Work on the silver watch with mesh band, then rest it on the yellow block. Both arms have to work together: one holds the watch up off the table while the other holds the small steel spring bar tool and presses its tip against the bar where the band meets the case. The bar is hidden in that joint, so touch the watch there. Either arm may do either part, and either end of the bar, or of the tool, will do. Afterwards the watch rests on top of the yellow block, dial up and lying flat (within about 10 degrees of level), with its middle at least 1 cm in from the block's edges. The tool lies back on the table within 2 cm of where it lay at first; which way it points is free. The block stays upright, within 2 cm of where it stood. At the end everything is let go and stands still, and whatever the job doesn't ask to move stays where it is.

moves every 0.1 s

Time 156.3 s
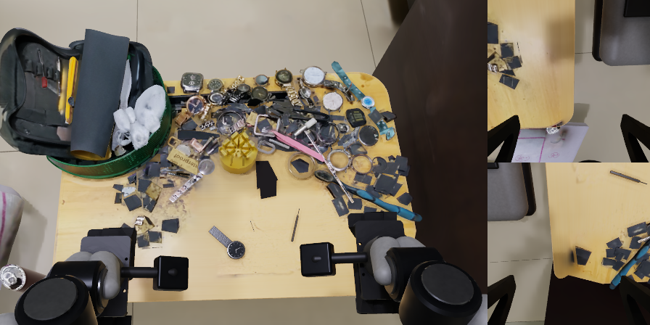C570 R550676270503600503499497600089e604589217 L459679265501600497501497400089e404592212

R497505505499493501500 L505503503500502499500
R492510511498485503500 L509507504498505497500
R490514513496482504493 L516512509498509495500
R490514513496482504493 L519515511497510494500
R490514514497481504493e494506513 L523517511497511494494e509511518
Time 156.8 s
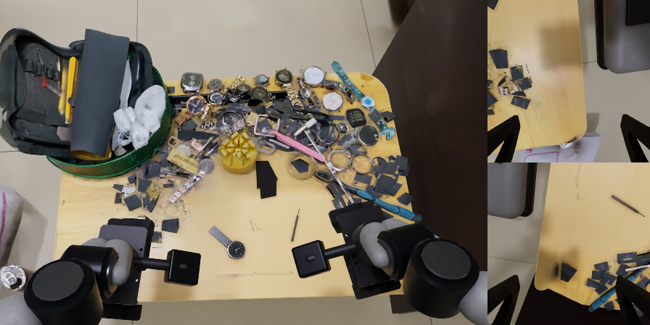C570 R547683276497600498473501596081e603592220 L465683269507600495488496401088e406595216

R490513514497481503500e494507514 L522517512497511494494e510511518
R489512514497481503494 L523515512497511493494
R488512514497481504500 L524515512497511493500
R490514514497481504494 L523517511497511493500
R490515513496481503500 L523517511497512493500
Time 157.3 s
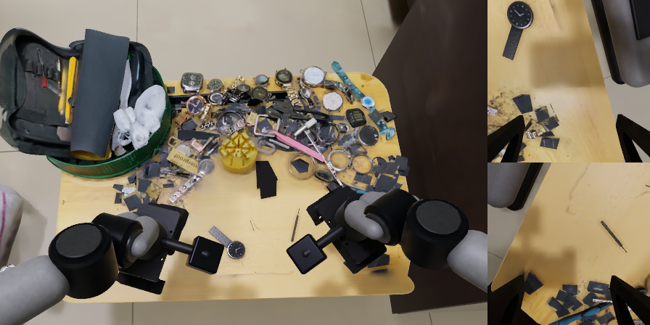C570 R542689283492599490443504582072e600598227 L476690277518598490468496405081e410603224

R489515513496481503494 L523516511497512494494
R488514513497481504500 L523516511497511494494
R488515512496481504493 L524517510496511493494
R489515512496481504500 L523517510496512494500
R488514513497481504494 L523517510497512494500
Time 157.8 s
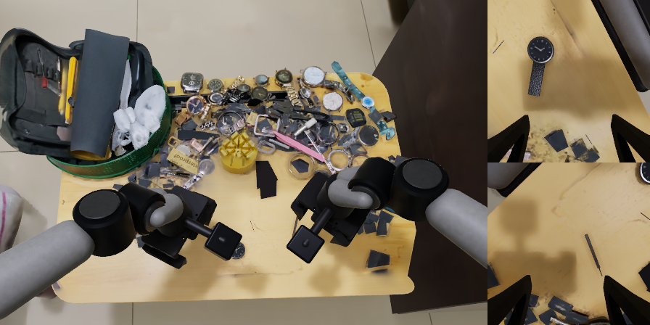C570 R537697290490598481419503558061e593608236 L486697285525595482449498414072e416613232

R489513511497483503500 L522514508497510494500
R491509507498488502500 L515511505498507496500
R492508506498489502500 L511510503498506497495
R494508507498488502500 L510509503498505497495
R494508507498490501500 L509508503498504498500
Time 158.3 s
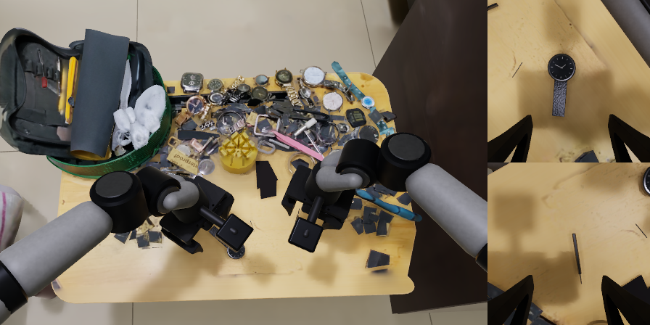C570 R534701295491597475408501540058e585616242 L493701289530593477439500420067e422620236

R493507504498492501500 L508507501498504499500
R495505504499493501493 L505505501499503499500
R497504503499494501493 L503504500
R498504503499494501500 L501505499499501500500
R498504502499494501500 L501505499498502499500
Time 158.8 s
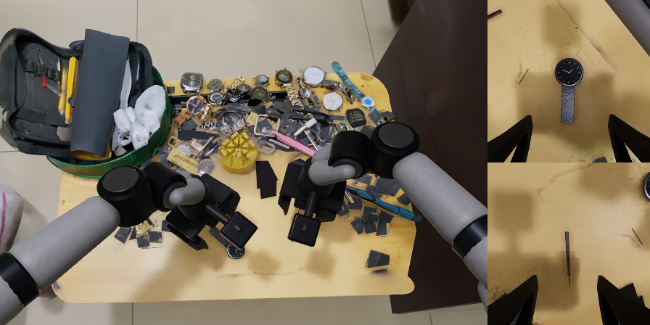C570 R532703297491596472405500530051e579619246 L495703290531592476437501423067e425622238

R497503502500495500500 L502504499
R497503502500495500500e489499507 L502504499
R498503502499496500500e490497507 L502503498
R499499503 L500503498
R497497503 L499503499
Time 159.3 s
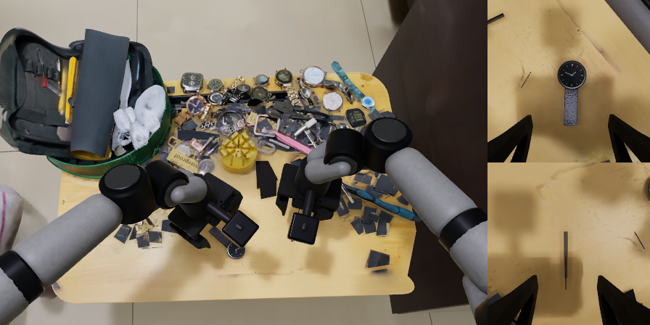C570 R531705297493595470403500526051e575620248 L496703290531592475436501423067e426622238

R499497502 L499503499
R500498501 L500502498
R500498501
R500498501
R500498501
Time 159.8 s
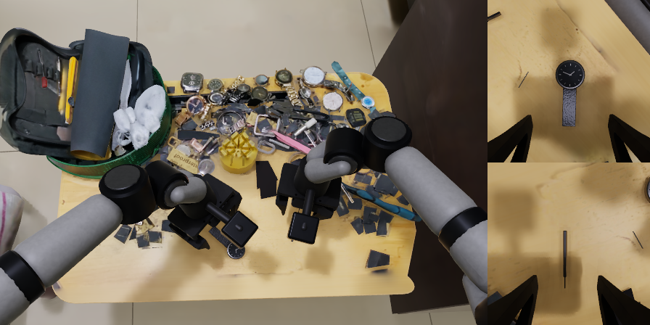C570 R531705297493595471403500525051e575620248 L496704290531592474436500423067e426623238

hold
hold
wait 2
R501508500500500500484 L501508499500502500482
R501514500500500500484 L502515499500502500482
R500515499500501501493 L503517498500501500492
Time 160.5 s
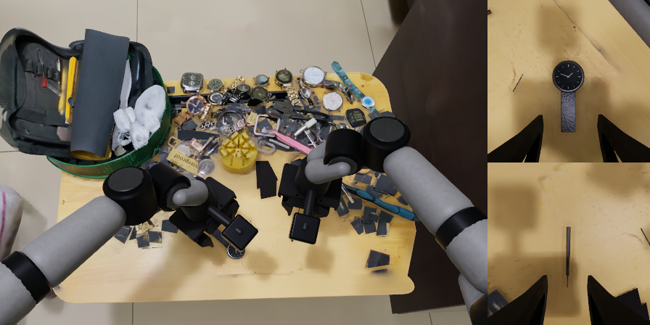C570 R532707298494596472403501524034e574621249 L496708289530592473434499425048e427625238

R499513497 L503511500
R500510498499501501494 L503508501501500499492
R500508499499501501493 L502507502501500499492
R498507499 L501507502500500499495
R498507498 L502505502
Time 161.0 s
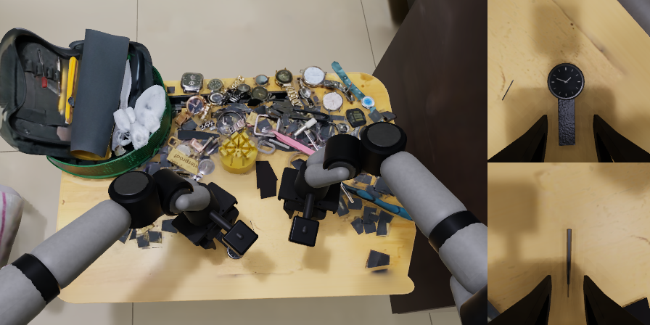C570 R532711298493596472403500524027e572623249 L497712288529592472433499426040e429627239

R499506498 L502504502
R500506498 L501504502
R499506499 L500505503
R499507499 L501505503
R499505499 L502502503
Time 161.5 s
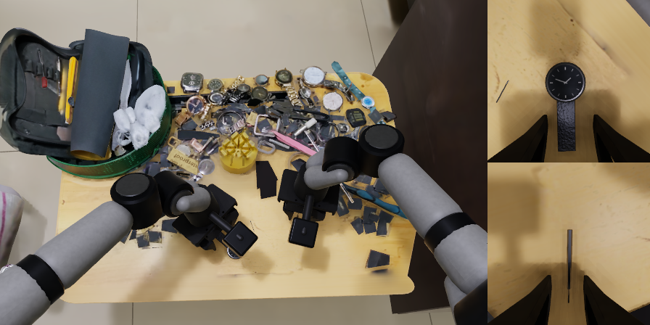C570 R533713298493596472403500524027e571624249 L497714288529592472432499426040e430629239

R499503498 L502500503
R499501499 L501500502
R499501499 L500500503
R499502499 L500500503
R499502499 L500500503
hold
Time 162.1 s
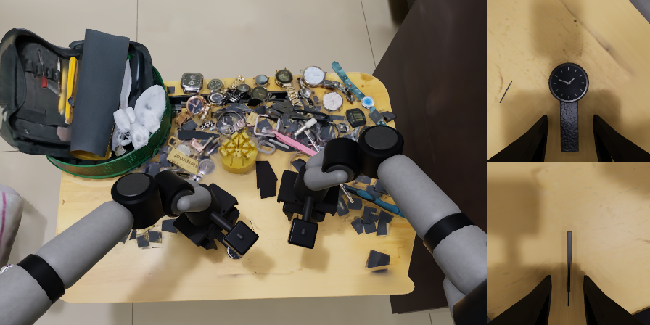C570 R533714297493596471403500525027e571625249 L497714289530591473433500426040e430629239

hold
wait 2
R499501500 L500501500
R500502500 L500502500
R501503500 L500503500
R501504500 L500504499
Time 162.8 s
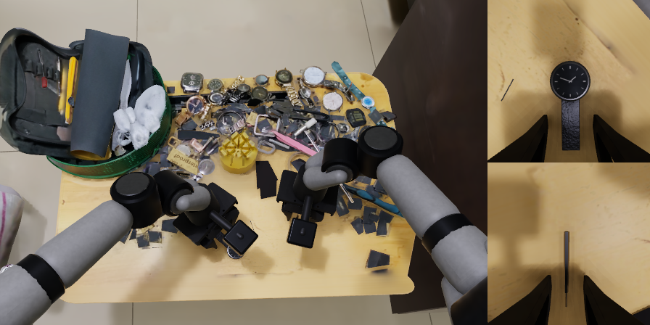C570 R532714298492595471403499525027e571625249 L497714289530591473433500426039e430629239

R501503499500500499483 L500504499500500500475
R501503498500500499483 L500504499500500501475
R500502498500500499491 L500504498500500501487
R498501498 L500501498
R499501498 L499500498
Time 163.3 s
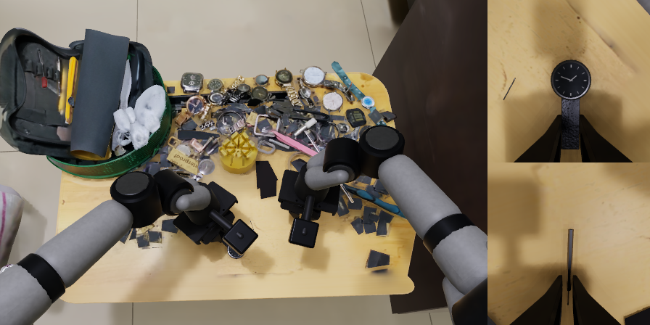C570 R533714298493596472403500525008e571625249 L497714290530592474433501426015e431629239

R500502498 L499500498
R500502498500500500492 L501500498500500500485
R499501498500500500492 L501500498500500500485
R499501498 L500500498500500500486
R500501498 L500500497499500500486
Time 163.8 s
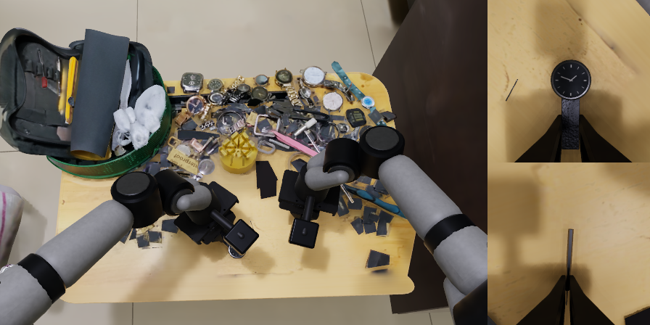C570 R533714298493596472403500525003e572625248 L498714290531592474433501426015e430628239

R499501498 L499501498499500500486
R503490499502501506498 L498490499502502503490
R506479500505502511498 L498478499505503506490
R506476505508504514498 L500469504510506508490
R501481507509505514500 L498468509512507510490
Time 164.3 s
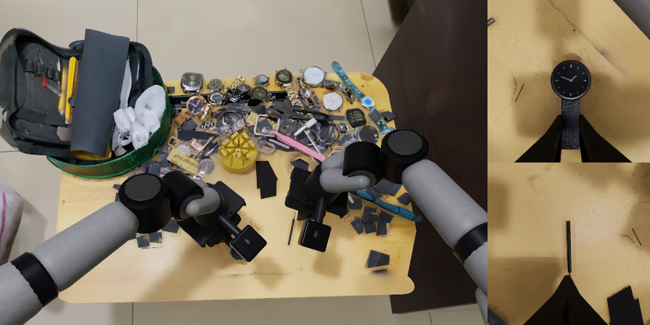C570 R532707298475595479406481527000e580623244 L498706289522596481429502430015e428623239

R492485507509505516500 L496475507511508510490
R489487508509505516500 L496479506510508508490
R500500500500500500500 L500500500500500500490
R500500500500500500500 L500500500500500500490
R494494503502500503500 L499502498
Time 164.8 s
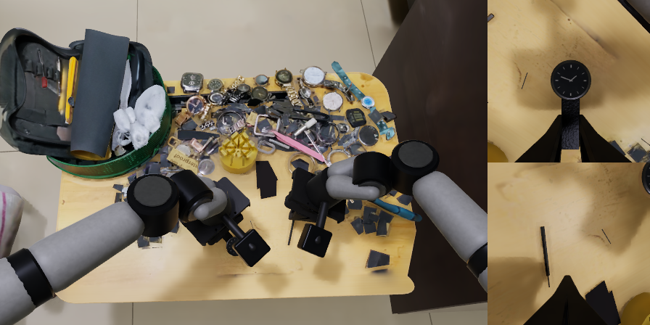C570 R526705297460590485411465529000e584624241 L497702289514598487424502435015e427618240

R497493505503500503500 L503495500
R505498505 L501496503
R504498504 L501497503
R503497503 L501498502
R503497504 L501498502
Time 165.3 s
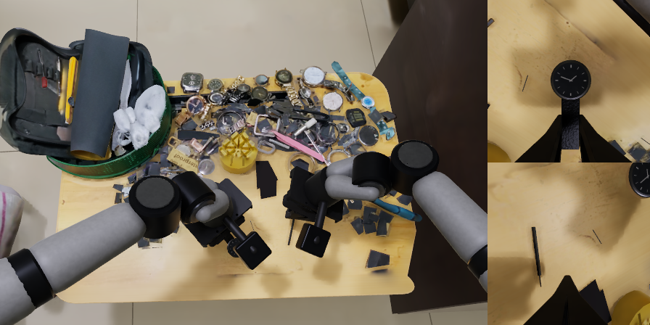C570 R526704298459590486411464528000e585624240 L498701289513598488424502435015e427618240

R503498503
R501498502
hold
hold
R504503499497498493514 L500498502499503495490
R507507498493497486510 L500497502498505490490
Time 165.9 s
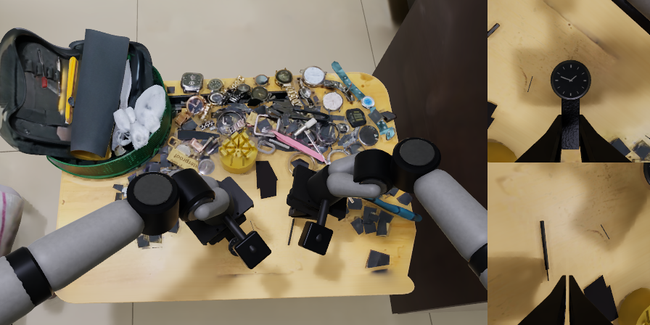C570 R529705298465592484409471529006e584624241 L499699290517598488421506439015e427618240

R506506498492496482517 L500497503497505487490
R503505498493495483509 L497501500496505487490
R504507499494497485513 L499500500496505487490
R505509499495498487509 L500499501496504488490
R502507498496498492505 L500500501497502492490
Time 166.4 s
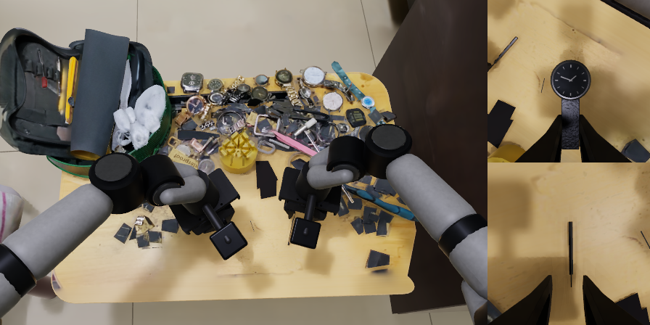C570 R532709297490596473403497525026e575622247 L497698292534592481418519446015e425620239

R500506499498499497500 L502500500498502493490
R501506500 L505498499498503492490
R501507499 L504498500498503492490
R499506499 L504498500498502493490
R498505498 L505499499498501495490
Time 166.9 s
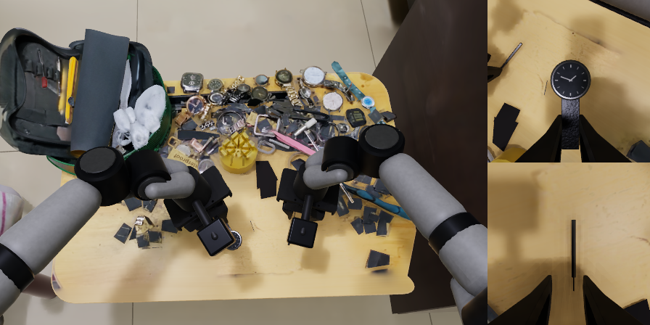C570 R532712298493596473403500525026e573623248 L497697292542588477418526450015e426623239

R499505498 L505498500498502493490
R499505499 L505497500498504490490
R499506498 L503498501497504490490
R498504498 L504500498498502494490
R499502498 L505500498
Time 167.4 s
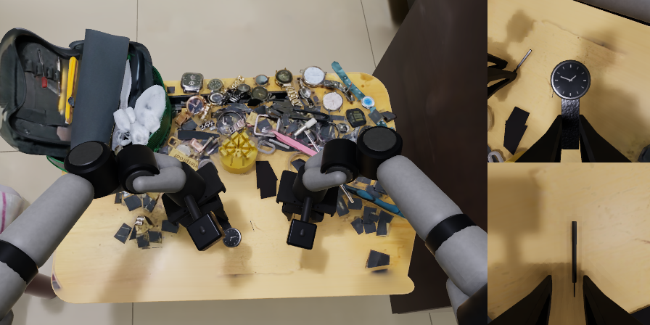C570 R532713298493596473403500525026e572624248 L497697293550582474419534453015e429625240

L504499498
L503500498
L503500498
L503500498
L503500498
L503499499
L502499500
hold
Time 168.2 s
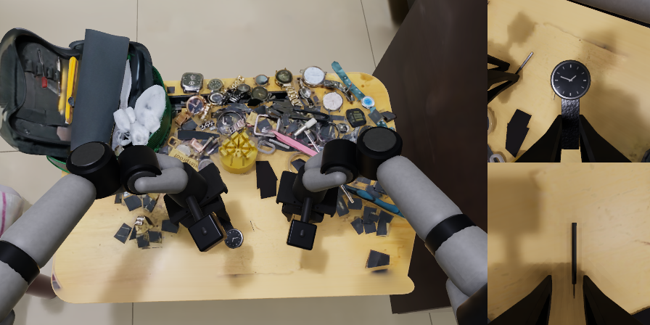C570 R532714297493596472403500525026e572625248 L498696293550582473419535453015e429625240

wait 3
R497500498
R496501497499499500500
R496501497
R497502497
R497501496
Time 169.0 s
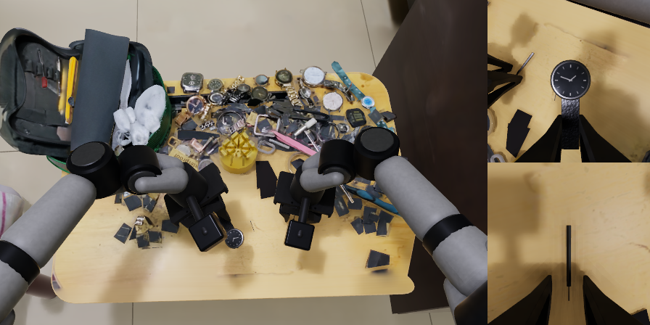C570 R531714297493596472403499524026e572625248 L498696293551582473419535453015e429626240

R498503496
R499504497
R501504499
R502504499
R502504499500499499474
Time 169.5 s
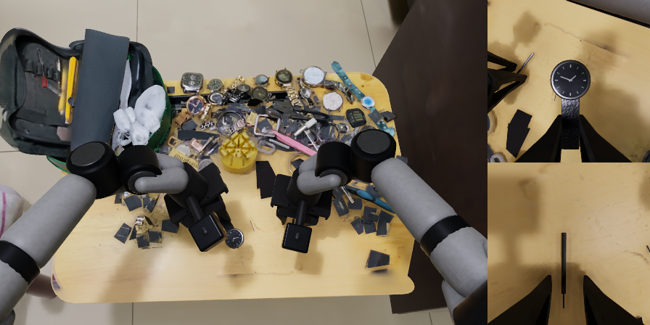C570 R530714296492596471403499523020e571625248 L498696293551582473419535453015e429626240

R502504499500500499474
R500500500500500500487
R500500500
hold
R502501500
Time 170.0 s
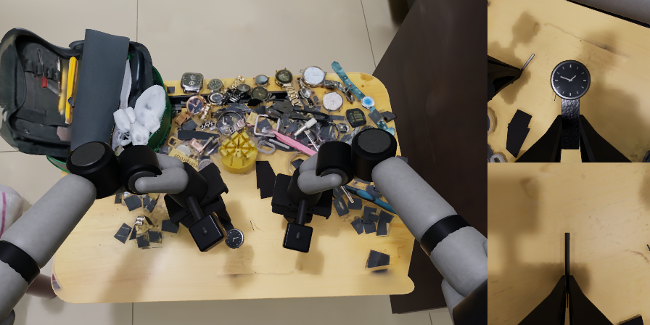C570 R530714296492596472403499522002e571625248 L498696293551582473419535453015e429626240

hold
hold
R502501499500500499514
R502501499500500499509
R501500500500500500506
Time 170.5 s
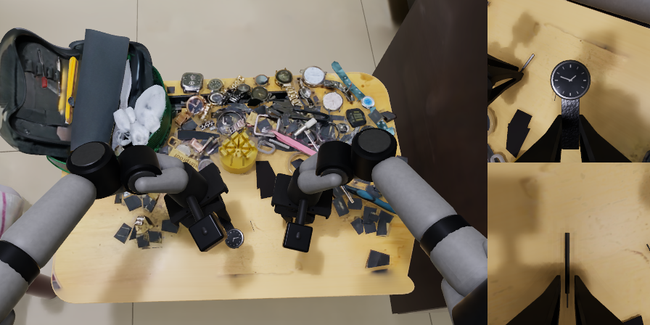C570 R530714296492596472403499523011e571625248 L498696293551582473419535453015e429626240

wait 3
R500501500
R500502500
R500503499
R501503499
R500503499
R501503499
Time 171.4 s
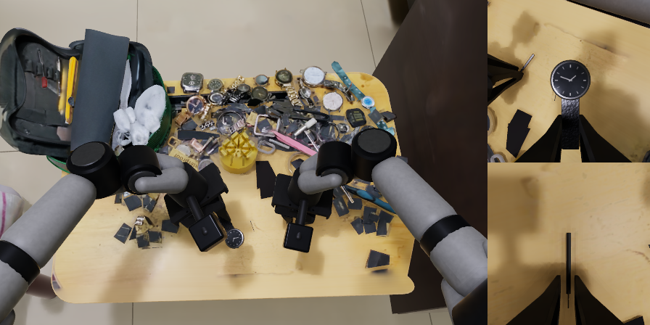C570 R530714296492596472402499522011e571625248 L498696293551582473419535453015e429626240

R500503499
R500503499
R500503499
R500503499
R501503499
R500503499
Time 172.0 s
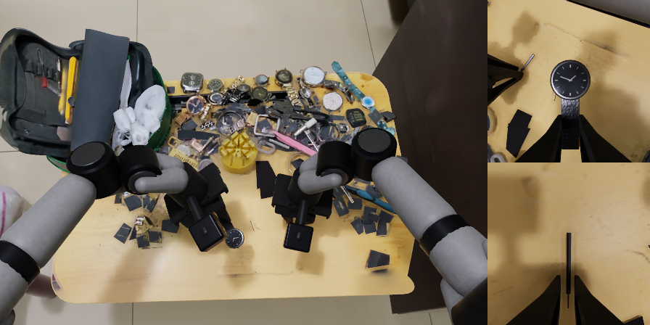C570 R530714296492596472402499522011e571625248 L498696293551582473419535453015e429626240

R500503499
R500502499
R501503499
R500503498
R500503499
R500502499500501500495
R500503499500501500495
R499502500
R498502499
R498502499
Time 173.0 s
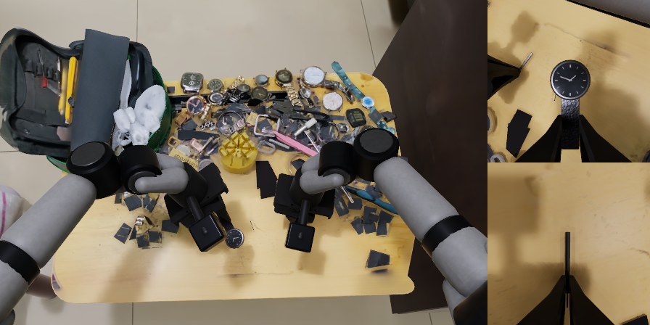C570 R531714296492596472403499523003e572625248 L498696293551582473419535453015e429626240

R498502499
R498501499500500500496
R498501499
R498501499
R498501499
R498501499
R499501499
R498501499
R498501499
R498501499
R498501499
R498501499
R499502499
R498501499
R498501499
R498501499
R498501499
R498501499
R498501499
R497490500503502506499 L500501499
R495478500505503512499
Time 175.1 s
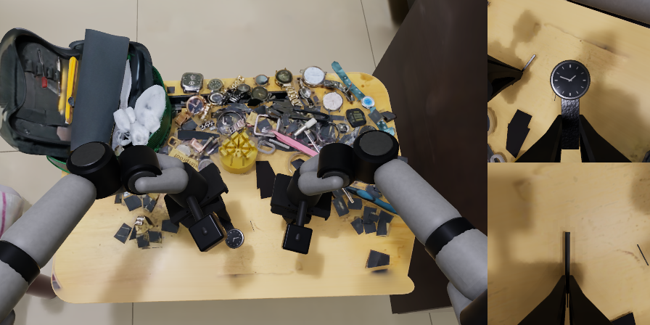C570 R528712296486596474403492523002e574625247 L498696293551582473419535453015e429626240

R497476503507504514499 L499501499
R496480506508505514499 L499501499499500500490
R489484505508505515499
R486486506508505516499 L499502499
R486486507509504516499 L499502498
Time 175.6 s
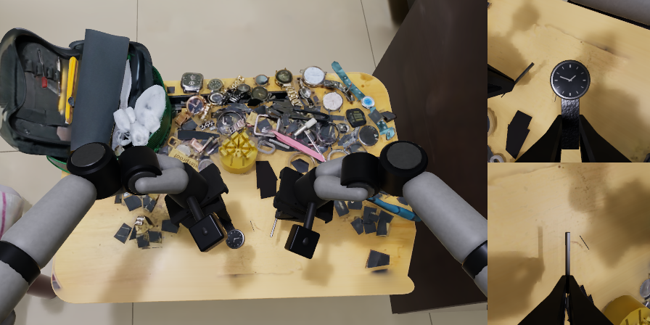C570 R521703298457589489412461528002e585624240 L499697293551582473419535453015e429626240

R487486507509505516499 L499502498
R485486506509505516499 L499502499
R485486506509504516499 L498502499
R486487506508504516499
R488488506507504515498
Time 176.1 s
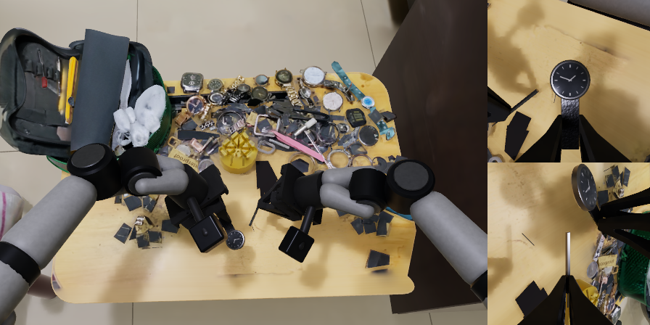C570 R512696301431572505431433527002e589629234 L499697292551581473419535453015e429626240

R492493503505503509498
R493494502505503508498
R493492504506502509498
R495494503505502508498
R497497501502501504499
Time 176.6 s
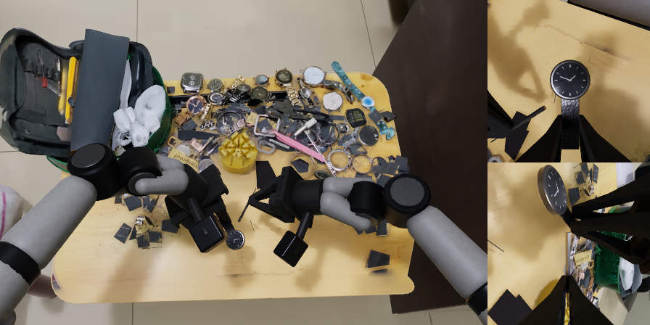C570 R508693301421560513443421524002e590633231 L499697292551581473419535453015e429626240

R498498500
R499499500
R498499498
R498501497
R499501497
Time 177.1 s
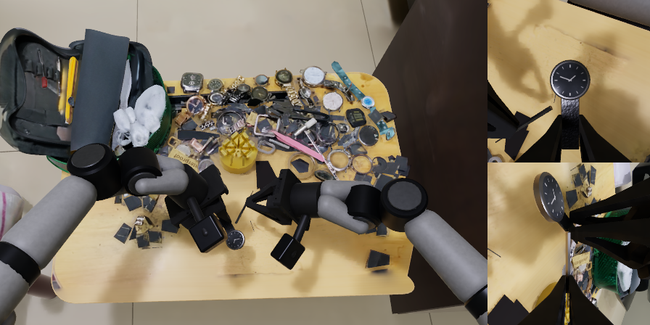C570 R507694300421560514444421524002e590634230 L499697292551581473419535453015e429626240

R499501497
R500500498
hold
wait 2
R499500498
R497501497
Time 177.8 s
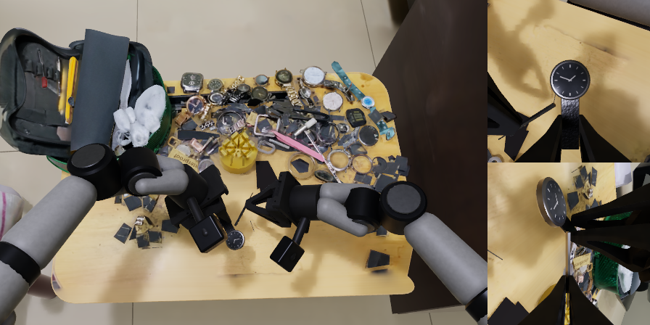C570 R507694300421560514444421524002e591634230 L499697292551581473419535453015e429626240

R497502497
R498503498
R499501499
hold
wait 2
R498500499
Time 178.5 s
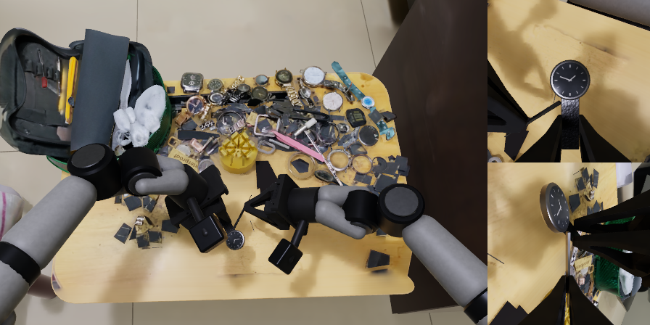C570 R506695299421560514444421524002e591635229 L499697292551581473419535453015e429626240

R498500498
R498500498
hold
R502501499
R502502498
R503503498
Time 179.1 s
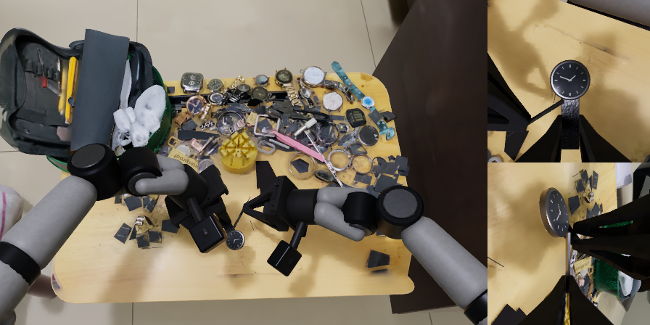C570 R506695298421560514444421524002e591635229 L499697292551581473419535453015e429626240

R502503498
R502503498
R502502499
R501502499
R501501499
R502501499
R501502499
R501501499
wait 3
R503498506499500499499
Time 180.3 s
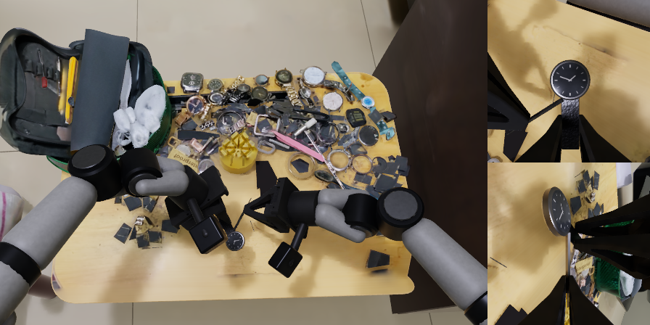C570 R506695298421560514444420524002e591635229 L499697292551581472419535453015e429626240

R506495513499500498499
R511498514498500494499 L501501508498492502490
R513497513498499493499 L502501515496485503490
R511497508496498492499 L503499517496482503490
R508499505494498489499 L502500517496482503490
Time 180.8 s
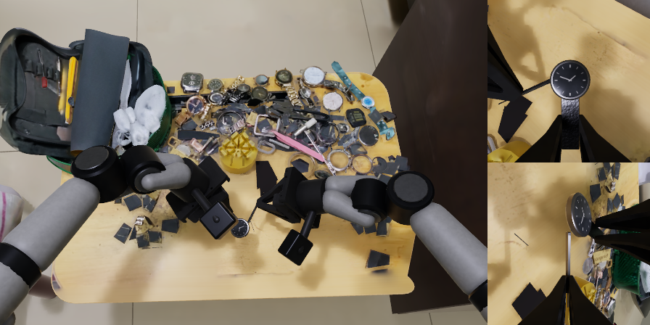C570 R512697301428568510436428528002e590632232 L499698297553582478427530438015e428626239

R507499503494498488499 L501501517496482503490
R507501501494497489499 L501501517496482503490
R510503501494498489499 L502500517496483503490
R510503500494497488499 L502500517496483503490
R510503500494497488499 L504500517496482503490
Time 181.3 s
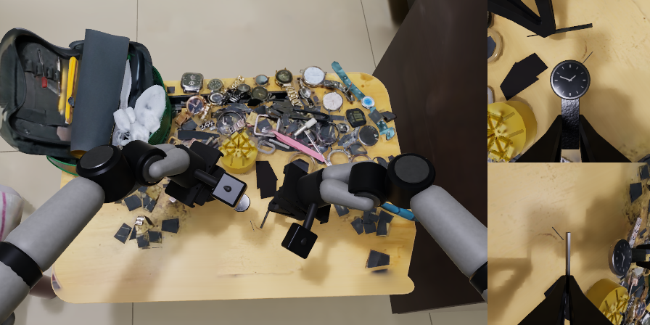C570 R518701300445583498421448532002e588627237 L498699306553584489450520415015e428625240

R510502500494497489499 L505499517496482503490
R509502500494498489499 L507498517496483503490
R509503499494498488499 L508498517497483502490
R509503500494497488499 L508499517497483502490
R510503502494498489499 L507500516496483502490
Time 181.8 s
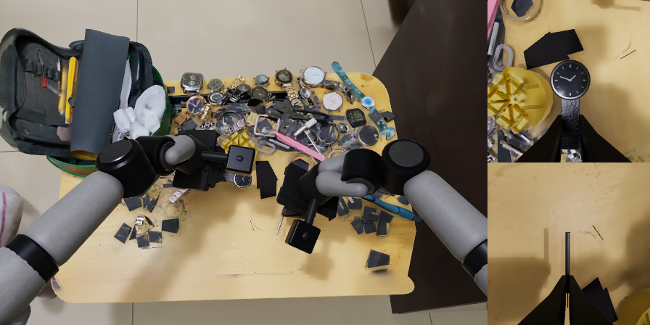C570 R525705299465593486410471534002e584624241 L498701315549587500480511403015e431625241

R508502501494498489499 L508499517496483502490
R507502499493497489499 L505499520496482503490
R506502500494497488499 L504499519496482503490
R504501501494497488499 L505498517497482503490
R504504501496498492499 L505500514496482503490
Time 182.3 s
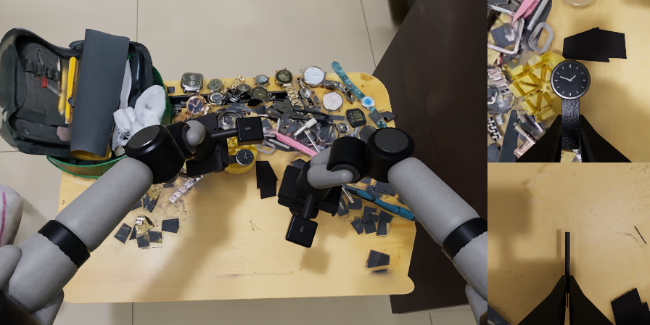C570 R531709298488596474405497532002e577623246 L499702324541591508515502401015e439626246

R504507502498499496499 L505501512496483502490
R504505501 L505499508498490501490
R501502501 L505503505499497500490
R499502502 L502508504
R499503502 L500508504
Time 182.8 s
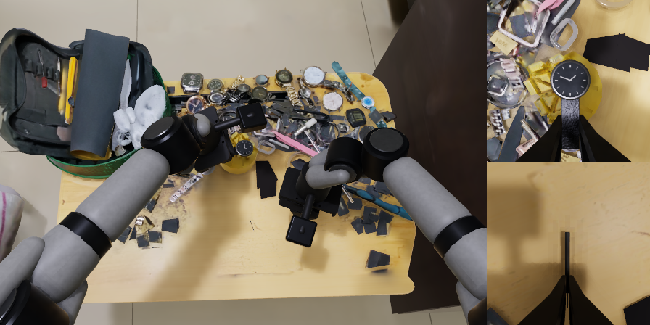C570 R533712298492596472405501532002e575624247 L499703328538592510527500404015e445627248

R497502501 L503505504
R497501502 L503505503
R497499503 L503504501
R497500503 L502504500
R496501502 L502504499
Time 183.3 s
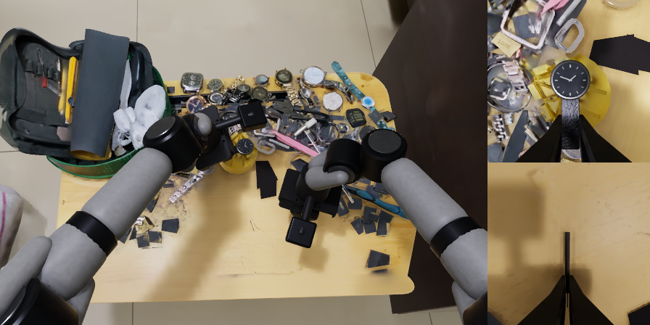C570 R533713298493596472405502532002e574624247 L500705329538592511527501404015e447627248

R496502502 L501505499
R496501502 L501505500
R496500502 L501503500
R497500501 L502501500
R497500501 L501502499
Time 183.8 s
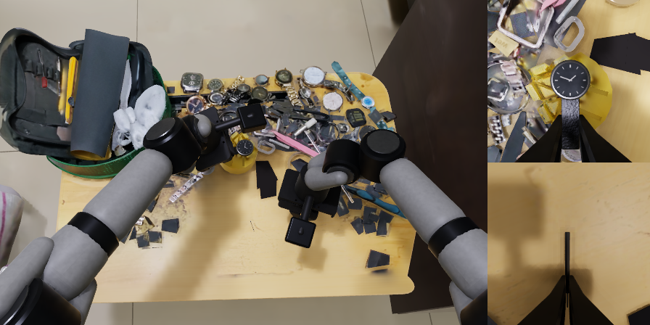C570 R533714298492596472405501531002e573625248 L500706329538592511527500404015e447628248

R497500501 L501502499
R498500501 L501502499
hold
hold
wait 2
R499500500500500500516 L500501499500500500516
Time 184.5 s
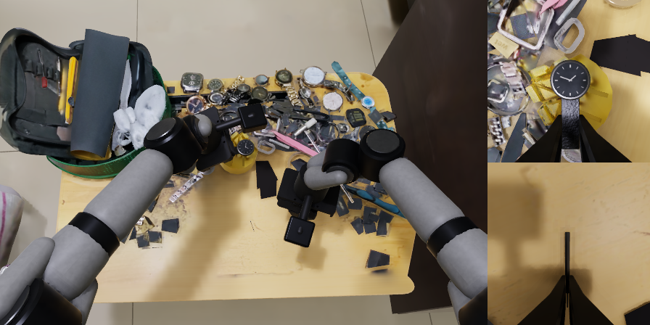C570 R532714298491596472405501532004e573625248 L500706329538592511527500404015e447628248

R500500500500500500516 L500501499500500500516
R500500500500500500512 L500501499500500500514
hold
hold
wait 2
R501493500500500500509 L500491500500500500507
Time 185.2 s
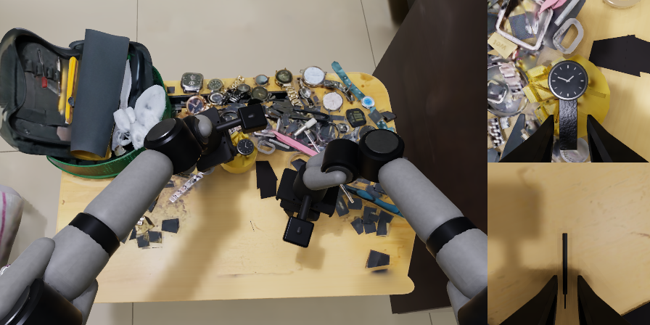C570 R532714298491596472405500532018e573625248 L500706329539592511527500404030e447628248

R500486500500500500509 L500482500500500500507
R500479501500500499526 L495473499500500500524
R500473504500500499522 L487469498501500500521
R499472504501500499534 L482470496501500500534
R499474503501500499525 L479473493500500501525
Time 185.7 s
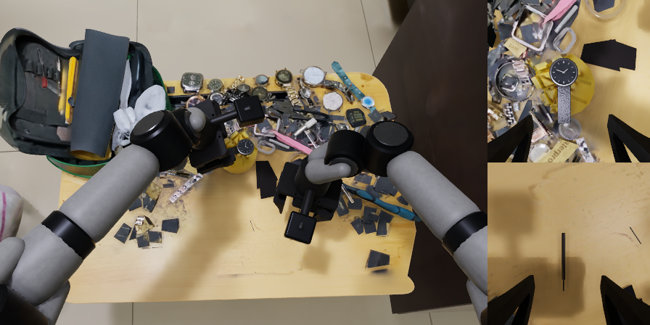C570 R531704298490595472405500531062e577620247 L497695327540591512527501404071e439624247

R499480502500500499524 L482479494499500501524
R500484502500500499513 L487483496499500501513
R500491501500500499507 L494490497500500500507
R500495501e500492501 L498495499
R501497501e500493501 L500497500
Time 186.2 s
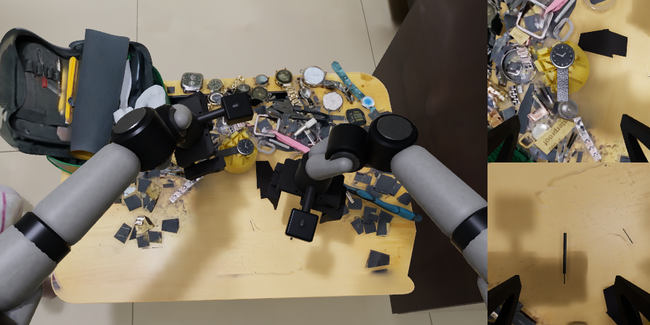C570 R531700297492595471405501530080e578617247 L493690325539591512527501404089e434621245

R500496503 L499497500
R498496503 L499497500
R498497502 L500496501
R498497502 L500498500
R499498501
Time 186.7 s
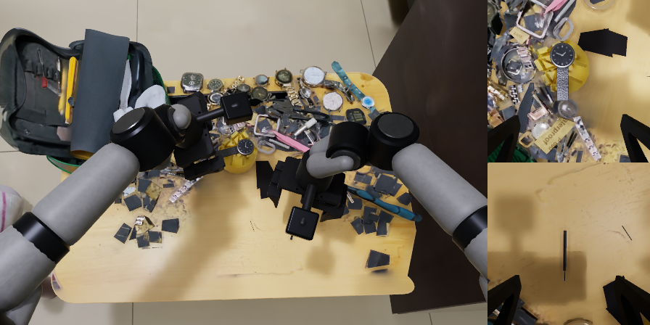C570 R531699298492595471405501531080e578616247 L493689325539591511527501404089e434621245

hold
hold
hold
hold
hold
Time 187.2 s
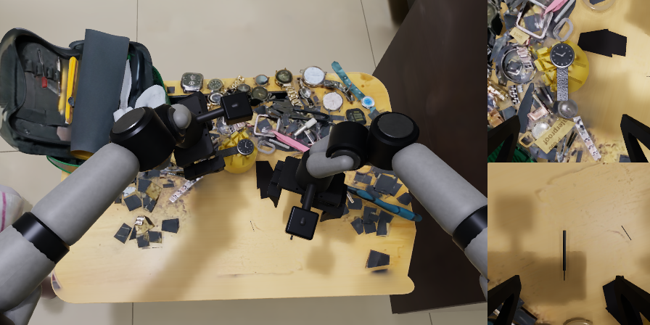C570 R531699298492595471405501531080e578616247 L493689325539591512527501404089e434621245

hold
hold
hold
hold
hold
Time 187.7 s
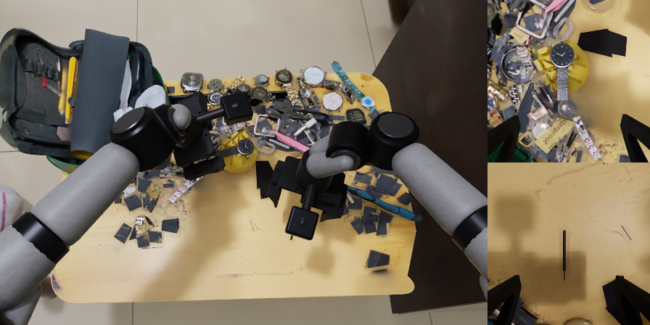C570 R531699298492595471405501531080e578616247 L493689325539591512527501404089e434621245

hold
hold
hold
hold
hold
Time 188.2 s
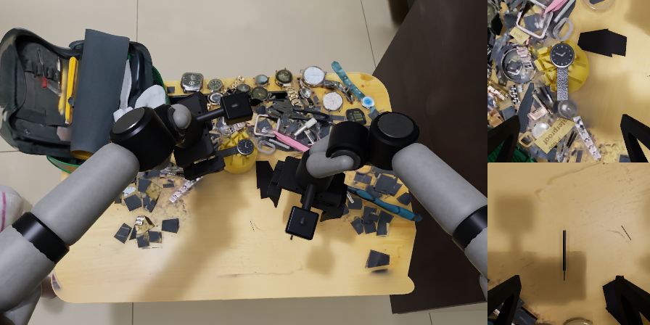C570 R531699298492595471405501531080e578616247 L493689325539591512527501404089e434621245

done
